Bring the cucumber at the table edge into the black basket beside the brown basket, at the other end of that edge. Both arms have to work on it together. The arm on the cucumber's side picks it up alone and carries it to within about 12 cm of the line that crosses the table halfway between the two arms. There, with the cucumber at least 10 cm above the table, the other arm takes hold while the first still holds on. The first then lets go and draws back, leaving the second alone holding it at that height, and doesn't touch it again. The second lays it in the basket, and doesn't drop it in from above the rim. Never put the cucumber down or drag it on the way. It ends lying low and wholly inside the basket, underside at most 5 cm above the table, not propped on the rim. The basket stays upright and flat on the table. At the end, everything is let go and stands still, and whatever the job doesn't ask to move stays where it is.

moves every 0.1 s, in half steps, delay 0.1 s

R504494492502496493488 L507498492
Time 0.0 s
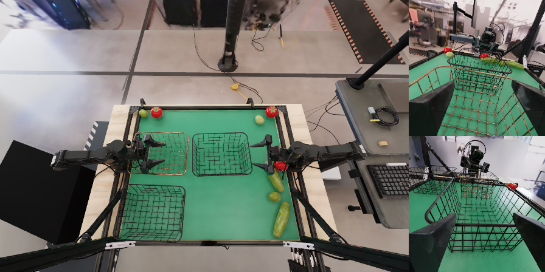C565 R554697321402517507506489599080 L453691322599509506507482402080

R505488484505492486488 L512494486
R512478466509484478492 L522490473503500498500
R515474453511480471500 L530486464
R518478445511478469500 L536484455505502496500
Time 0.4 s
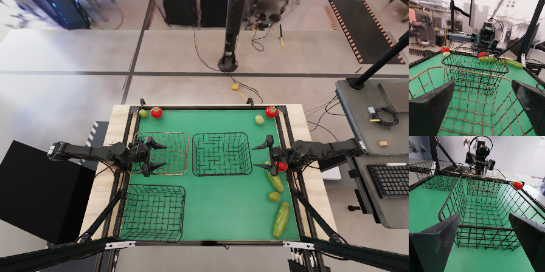C565 R556692314405530499494484599069 L456690316600508505506485401080

R520486441511478469500 L535482458
R522492440511478469500 L537486456503502498500
R522496440511480469500 L536486455504502499500
R522502440511480469500 L537484456
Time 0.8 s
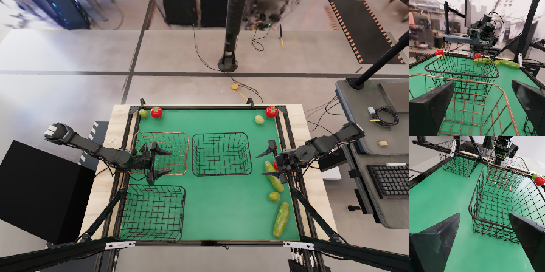C565 R560690304413548489477480595069 L463689309600509504505488401080

R522506440511480469500 L536484455503500498500
R522510440510478467500 L537484456503500498500
R522510440510478467500 L536486455503502498500
R520514441511480469500 L537484456503502498500
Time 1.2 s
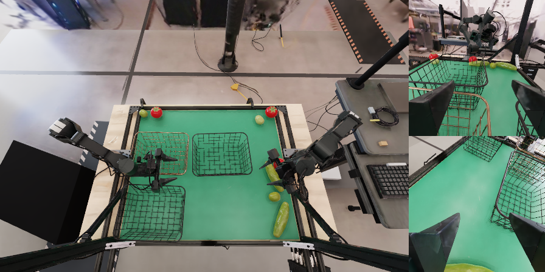C565 R564693290431570481456480588069 L471686299600508503504492400080

R522514437511478469500 L537484456503500498500
R522518440511478469500 L537486456505500496500
R523520442511478469500 L536486455
R523520442511478469500 L535486458503502498500
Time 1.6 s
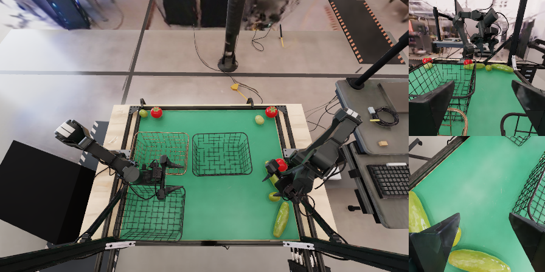C565 R569696280449583479441484579069 L478685291600506503503495400080

R522520443511478469500 L537484456
R522520443510478467500 L537486456504500499500
R523522442510478467500 L536486452504502499500
R522522443513478467500 L536486455503502498500
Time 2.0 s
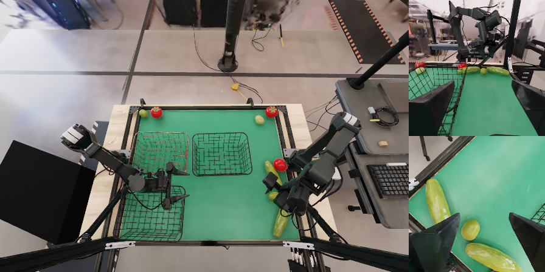C565 R574701267475595480427495568069 L486682281600505502502498400080

R522522443513478467500 L537486456503502498500
R522524443511478469500 L536486455503500498500
R521524449510480470500 L532488460503500498500
R513514467505488481500 L520490474
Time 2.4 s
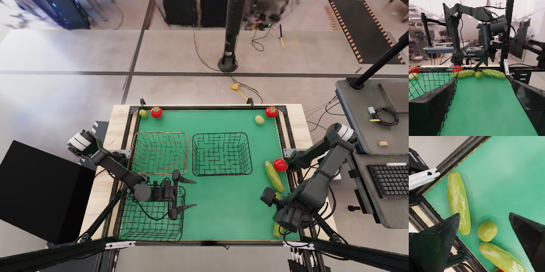C565 R578705255499599486418507556069 L493680272600504501501500400080

R510510474506490485500 L518492481
R510512474506490485500 L519494478502500499500
R509512475506490485500 L519492478
R508508481503492488500 L514492482
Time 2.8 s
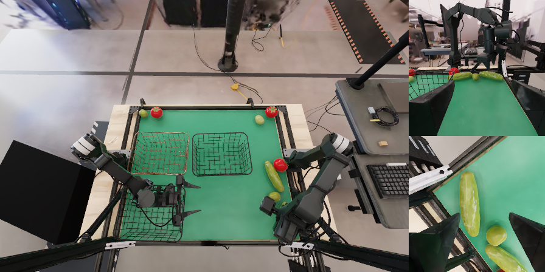C565 R580707251509599490415513552069 L496679269600504500500501400080

R506506485503494490500 L510492487502500499500
R505506486502494493500 L508496491
R504506489502496496500 L508496491
R504504492502498496500 L507496492
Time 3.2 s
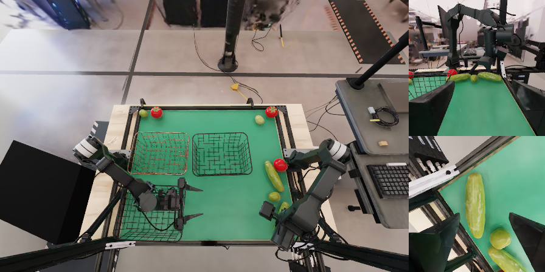C565 R581709248516598492414517548069 L498679266600503500500503400080

R503502490502498496500 L505496494
R503502490501496494500 L505496494
R504504492 L507496492
R504504495 L504496495
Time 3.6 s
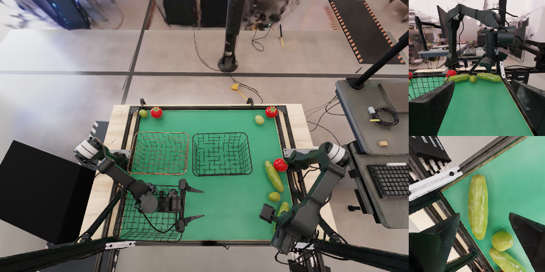C565 R582709246518598493414519547069 L499678265600503500500503400080

hold
hold
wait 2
R504512499502500499505
R508526501502500499505
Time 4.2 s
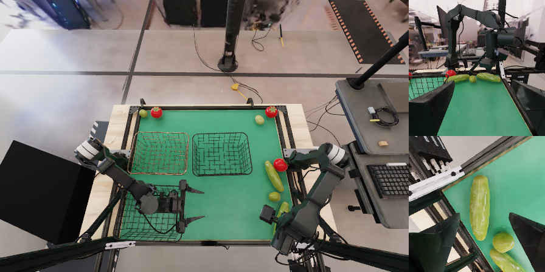C565 R582710245519598493414520546070 L499678264600503500500503400080

R513546500
R516552498
R514544499
R510536500
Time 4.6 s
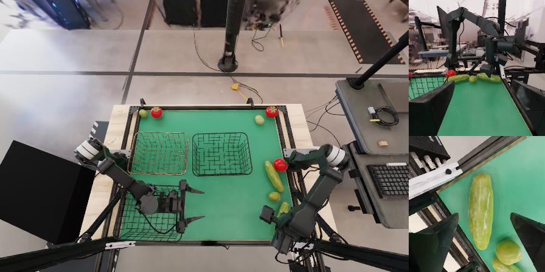C565 R585719245519598494414520546073 L499678264600503500500503400080

R507532500
R506528498
R506522498
R504518499
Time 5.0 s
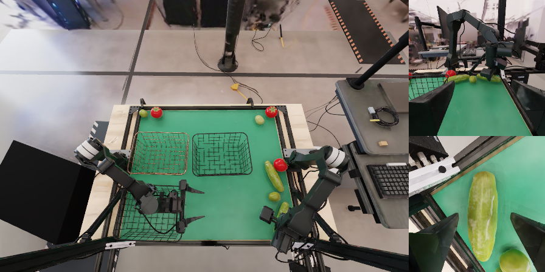C565 R586724245519598494414520546073 L499678264600503500500503400080

R503516500
R503512500
R504510502
R503510500
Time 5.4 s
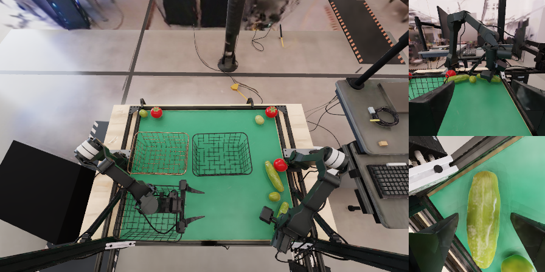C565 R587727245519598494414520546073 L499678264600503500500503400080

R503512500
R503512500
R503506500500498500460
R501502502500500500460
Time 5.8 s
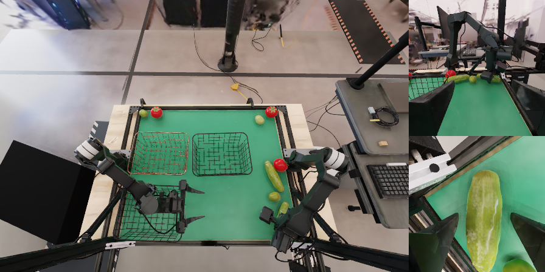C565 R587729245519598494414520546062 L499678264600503500500503400080

R500500500500500500460
R500500500500500500460
R500500500500500500460
R501502502500500500460
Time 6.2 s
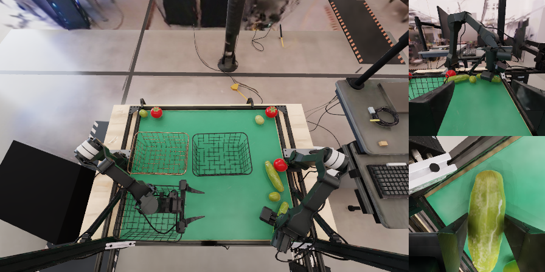C565 R587729245519598494414520546043 L499678264600503500500503400080

hold
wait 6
R497494500
R494488499
R479472496495506509490
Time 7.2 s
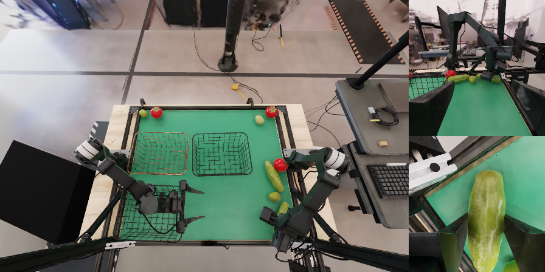C565 R587728245519598494414520546043 L499678264600503500500503400080

R471460495490512520490
R460450498488518527490
R456446501488520530490
R450446503486520531490
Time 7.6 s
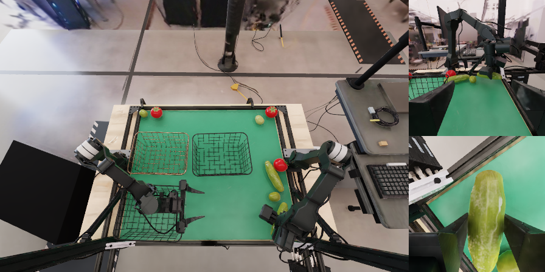C565 R580719245502599486416509554043 L499678264600503500500503400080

R448446508483520531490
R446448512484520532490
R447450513486520531490
R444452513486520531490
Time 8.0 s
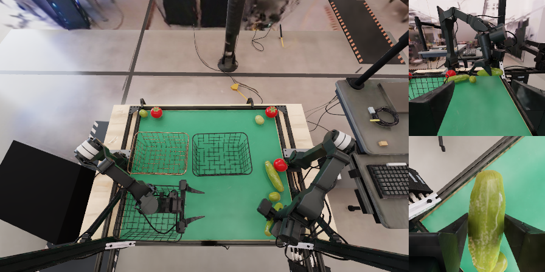C565 R571710246482596478422500563043 L499678264600503500500503400080

R445452514485520529490
R442452517486522531490
R442454517486522531490
R442454517486520531490
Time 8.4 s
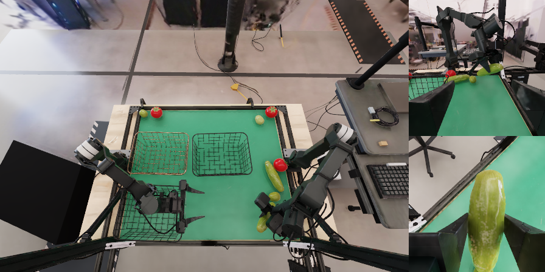C565 R559701249459587473433491573043 L499678264600503500500503400080

R443454518485520529490
R443454518486520531490
R442456520486520531490
R443458521486520531490
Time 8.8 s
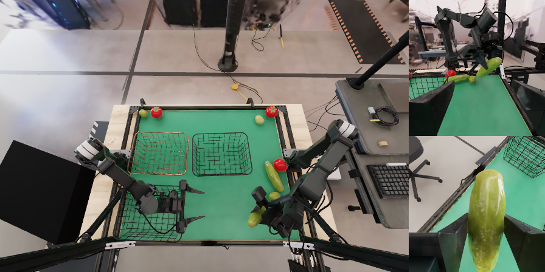C565 R547692253436571473448485584043 L499678264600503500500503400080

R442456520484520532490
R442456520486520531490
R440456521486520531490
R440456521486520531490
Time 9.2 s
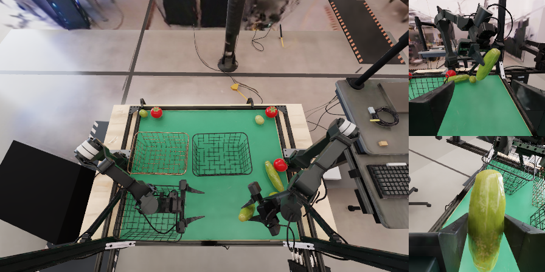C565 R535683257419553476463484592043 L499678264600503500500503400080

R441460522485520529490
R442458520485520529490
R442458520486522531490
R441458518486522531490
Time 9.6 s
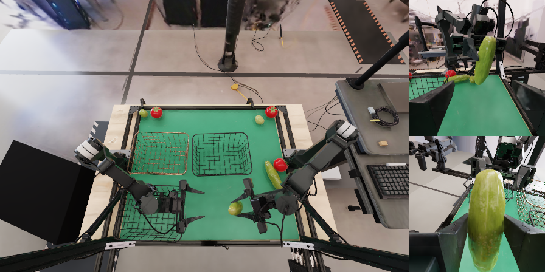C565 R524677260408535483477487596043 L499678264600503500500503400080

R441458518486520531490
R448460515486520531490
R453464511486520531490
R466474506488516524490
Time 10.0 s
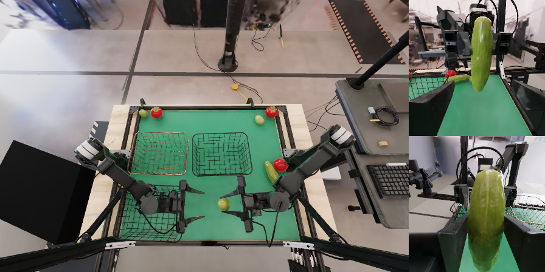C565 R512668263401511496495494600043 L499678264600503500500503400080

R478482504492512516490
R491490502496506508490
R497496500
hold
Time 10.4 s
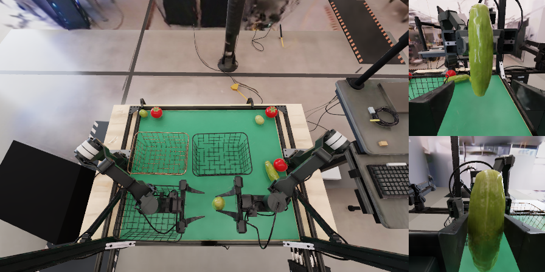C565 R509666264400503501501497600043 L499678264600503500500503400080

hold
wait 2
L513502500
L526500500
L540496502
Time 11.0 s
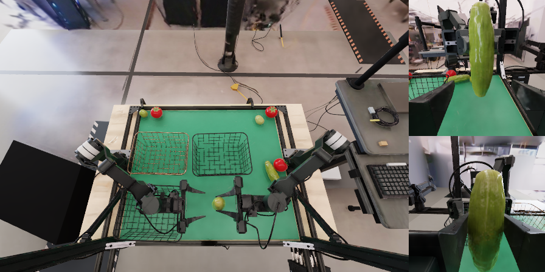C565 R509666264400503501501497600043 L502678264600503501501503400080

L543496500
L536498500
L530500502
L526500500
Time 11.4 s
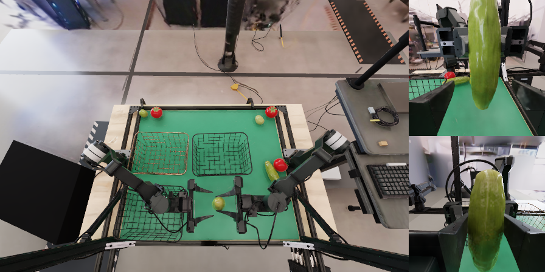C565 R509666264400503501501497600043 L509678265600503501501502400080

L523498500
L519498498
L514498499
L511500501
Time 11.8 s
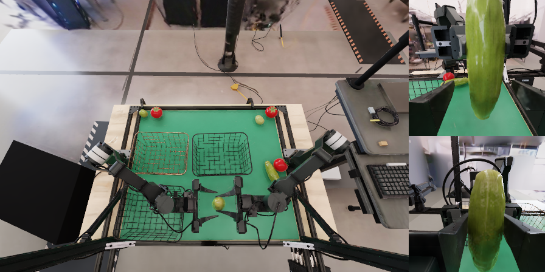C565 R509666264400503501501497600043 L513679265600504501501502400080

L511498501
L511498501
L511500501
L510500500
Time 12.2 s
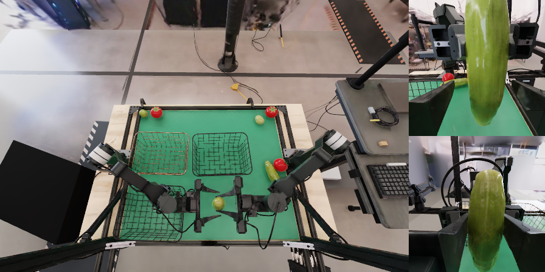C565 R509666264400503501501497600043 L515679265600504501501502400080

L504498499500502500460
L502496499500502500460
L500500500500500500460
L501500502500500500460
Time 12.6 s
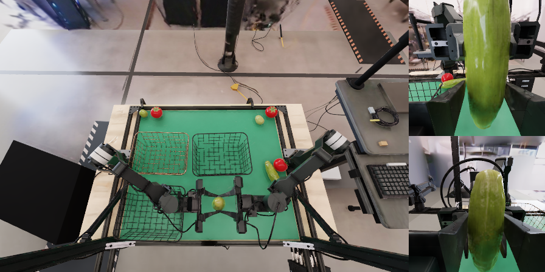C565 R509666264400503501501497600043 L516679264600504499499502400044

L500500500500500500460
L501500502500500500460
L501500502500500500460
hold
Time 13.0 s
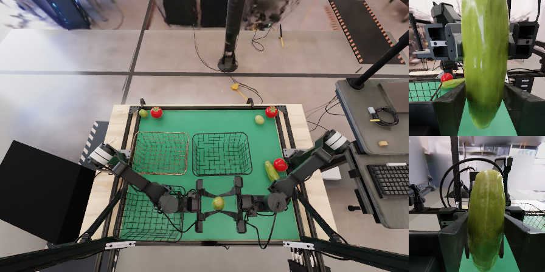C565 R509666264400503501501497600043 L516679264600504499499502400043

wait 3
R500500500500500500519
R500498500500500500519
R500500500500500500517
hold
hold
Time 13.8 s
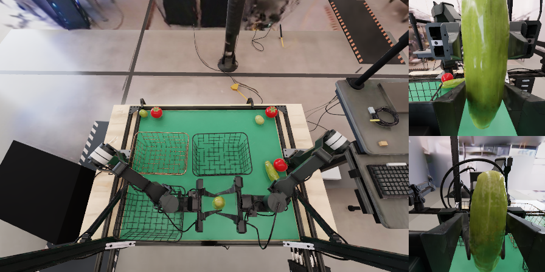C565 R509666264400503501501497600060 L516679265600504500500502400043

hold
hold
R513492500500500500520
R526484500500500500520
R548468501500500500513
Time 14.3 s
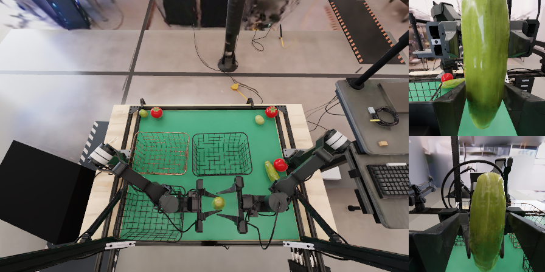C565 R511665263400503501501497600078 L516679264600504499499502400043

R567458501
R576450500
R575452503
R560460502
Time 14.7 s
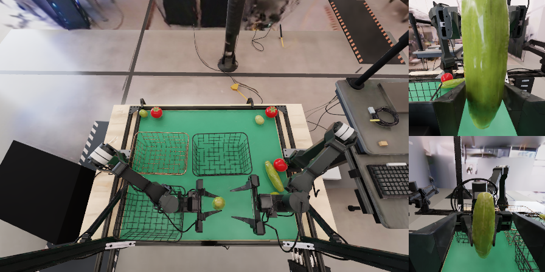C565 R523656263400502501501497600079 L516679264600504499499502400043

R544472501
R521484501
R507494500
hold
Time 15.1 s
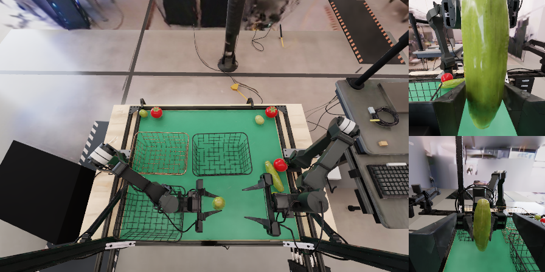C565 R531651263400502501501496600079 L516679264600504500499502400043

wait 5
L489504499503502508490
L478504497507506515490
L460508498511510524490
L446512496514514532490
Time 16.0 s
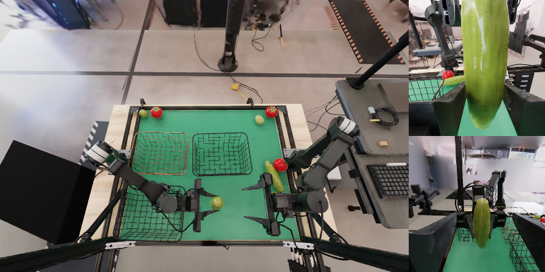C565 R530651263400502501501496600079 L512679265599513497496506400043

L440514494515516536490
L438514495515516536490
L438514495514516535490
L437512493514516535490
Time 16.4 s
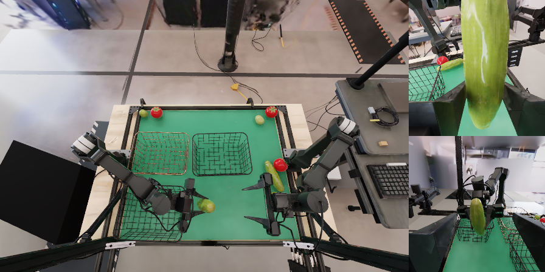C565 R530651263400502501501496600079 L501681263593535490484513402043

L438512495514516535490
L438514495515516536490
L438514495515514536490
L436514496515514536490
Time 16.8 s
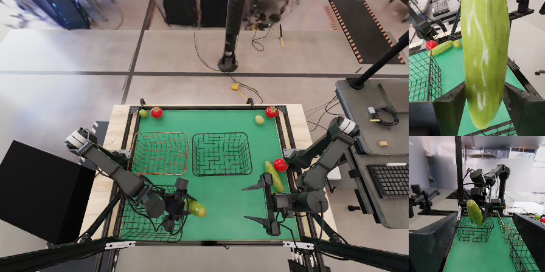C565 R531651263400502501501496600079 L487684262578561485469517407043

L436512496514516535490
L436514496514516535490
L437514493515516536490
L439514496515514536490
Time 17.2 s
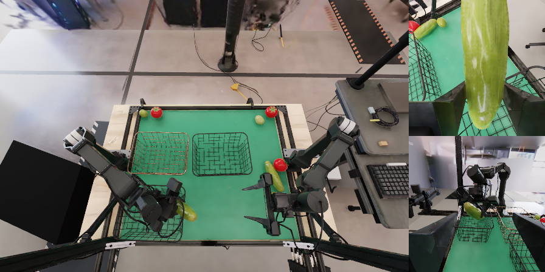C565 R531651263400502501501496600079 L476685261562577485457517411043

L436516496515514536490
L436516496514516535490
L438516498515516536490
L436516496515516536490
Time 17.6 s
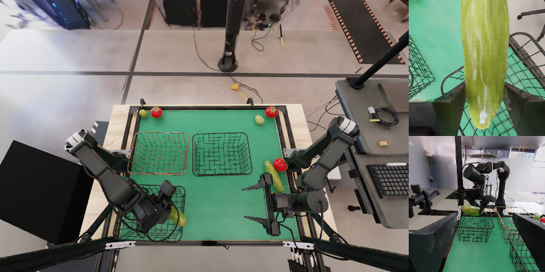C565 R531651263400502501501496600079 L462688260537592489443513419043

L436516496515514536490
L442516497514514532490
L463510498509510521490
L470506498508508517490
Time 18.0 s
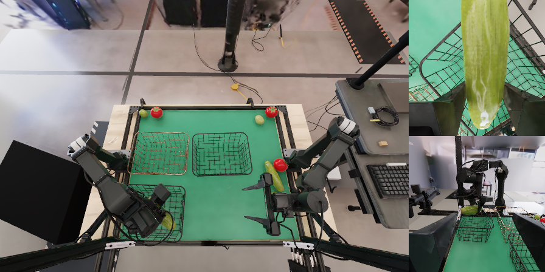C565 R531651263400502501501496600079 L451691259515599495434506425043

L470506500508506517490
L469508499506506518490
L475508497505506514490
L483506498503504510490
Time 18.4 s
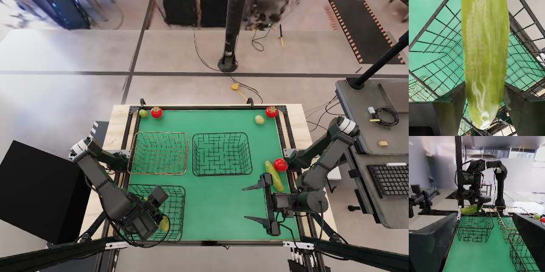C565 R531651263400502501501496600079 L446692259506600498431503428043

L486504501503504508490
L490502500502502506490
L489502499502502506490
L489504499502502506490
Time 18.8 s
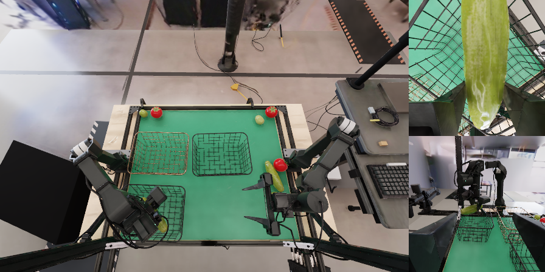C565 R531651263400502501501496600079 L443692259500600501429501430043

L489504499
L490502500502502503490
L494502502
hold
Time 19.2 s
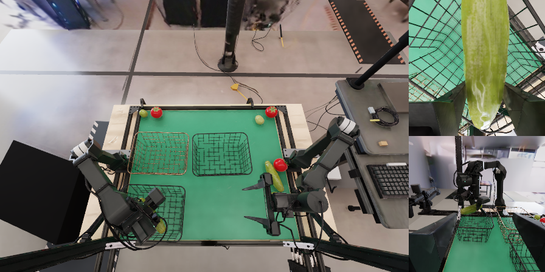C565 R531651263400502501501496600079 L441693259498600502428500431043

hold
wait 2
L498520497
L499538496
L499558496
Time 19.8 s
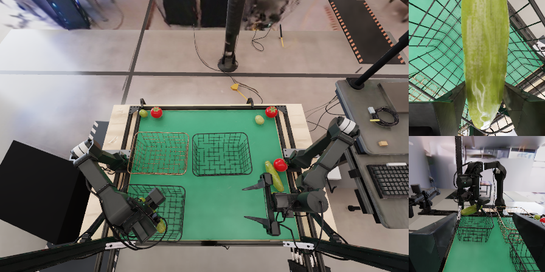C565 R531651263400502501501496600079 L441695259498600502428500431043

L498568497
L499560498
L499560498
L500562500
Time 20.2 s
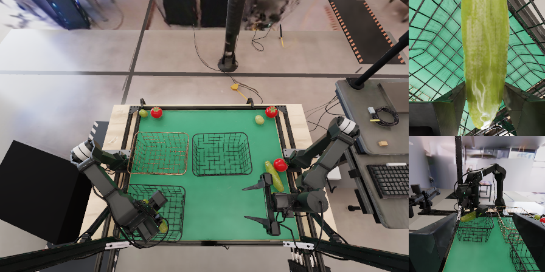C565 R531651263400502501501496600079 L440709259498600502428500431043

L499562498
L500550497
L500540500
L500530500
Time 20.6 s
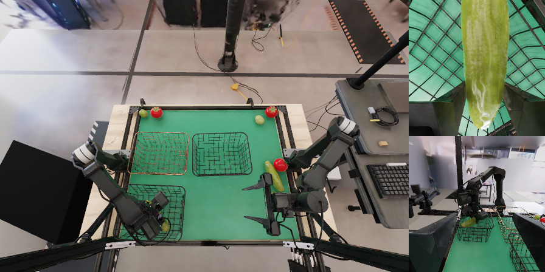C565 R531651263400502501501496600079 L440719259498600502428500431043

L500526500
L500520500
L500518500
L501510502
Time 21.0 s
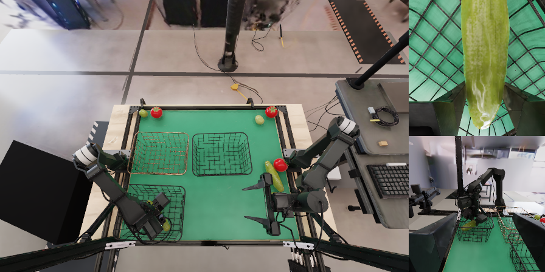C565 R531651263400502501501496600079 L440724259498600502428500431043

L500508500
L500508500
L498510501
L500510500
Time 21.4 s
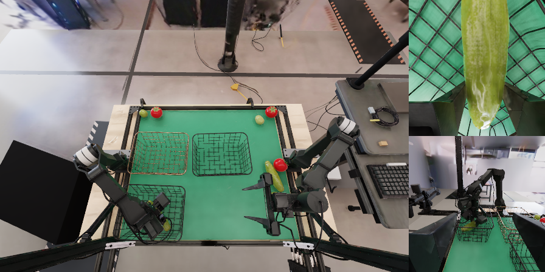C565 R531651263400502501501496600079 L440726259498600502428500431043

L500510500
L500506500
hold
hold
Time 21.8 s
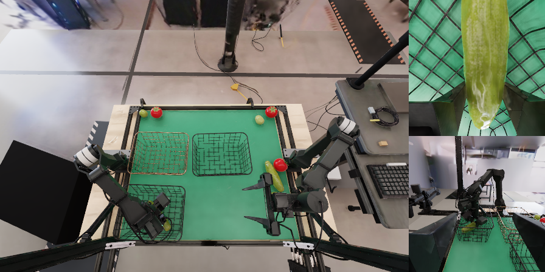C565 R531651263400502501501496600079 L440727259498600502428500431043

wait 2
L500500500500500500518
L500500500500500500518
L500500500500500500516
hold
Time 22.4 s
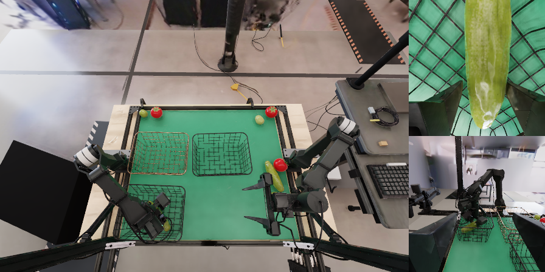C565 R531651263400502501501496600079 L440727259498600502428500431059

hold
hold
hold
L500482500500500500513
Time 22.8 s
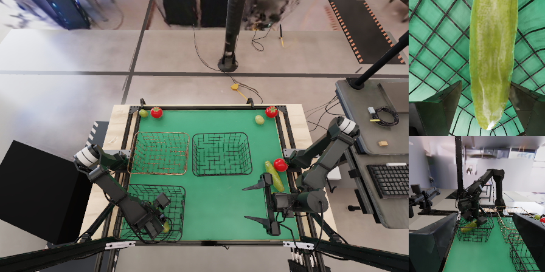C565 R531651263400502501501496600079 L440727259498600502428500431059

L500462500500500500513
L502426499500500500508
L500402500
L502388499
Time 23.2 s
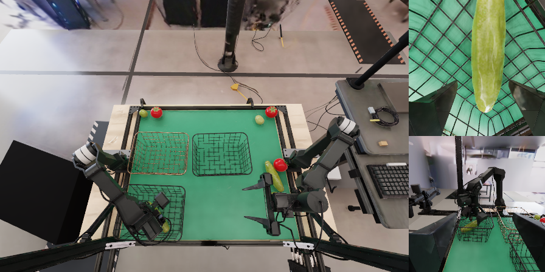C565 R531651263400502501501496600079 L440717258498600502428500431072

L500388500
L501410502
L500432503
L500466500
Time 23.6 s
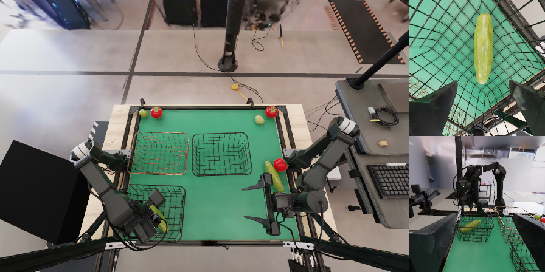C565 R531651263400502501501496600079 L441696258498600502428500430072

L500488500
hold
hold
hold
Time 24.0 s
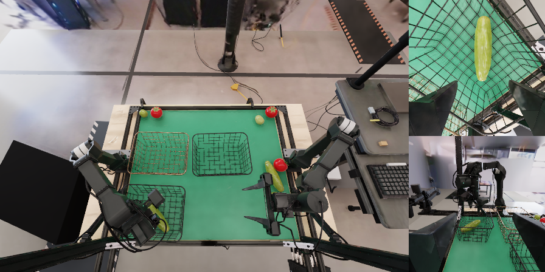C565 R531651263400502501501496600079 L441694258498600502428500431072

hold
hold
hold
hold
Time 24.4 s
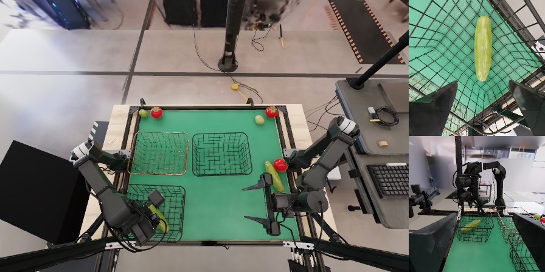C565 R531651263400502501501496600079 L441694258498600502428500431072

hold
hold
hold
hold
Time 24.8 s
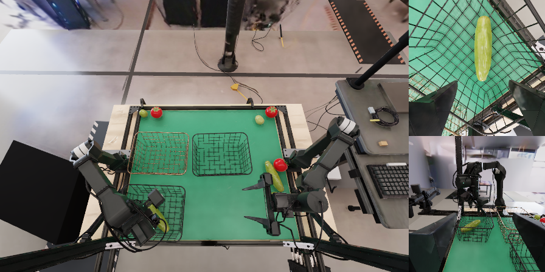C565 R531651263400502501501496600079 L441694258498600502428500431072

hold
hold
hold
hold
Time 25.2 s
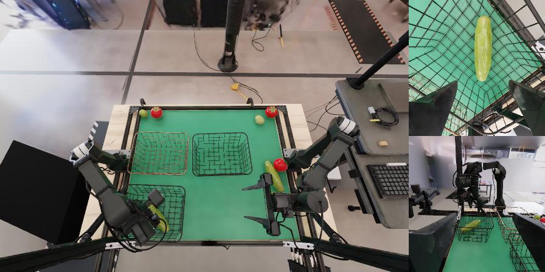C565 R531651263400502501501496600079 L441694258498600502428500430072

done
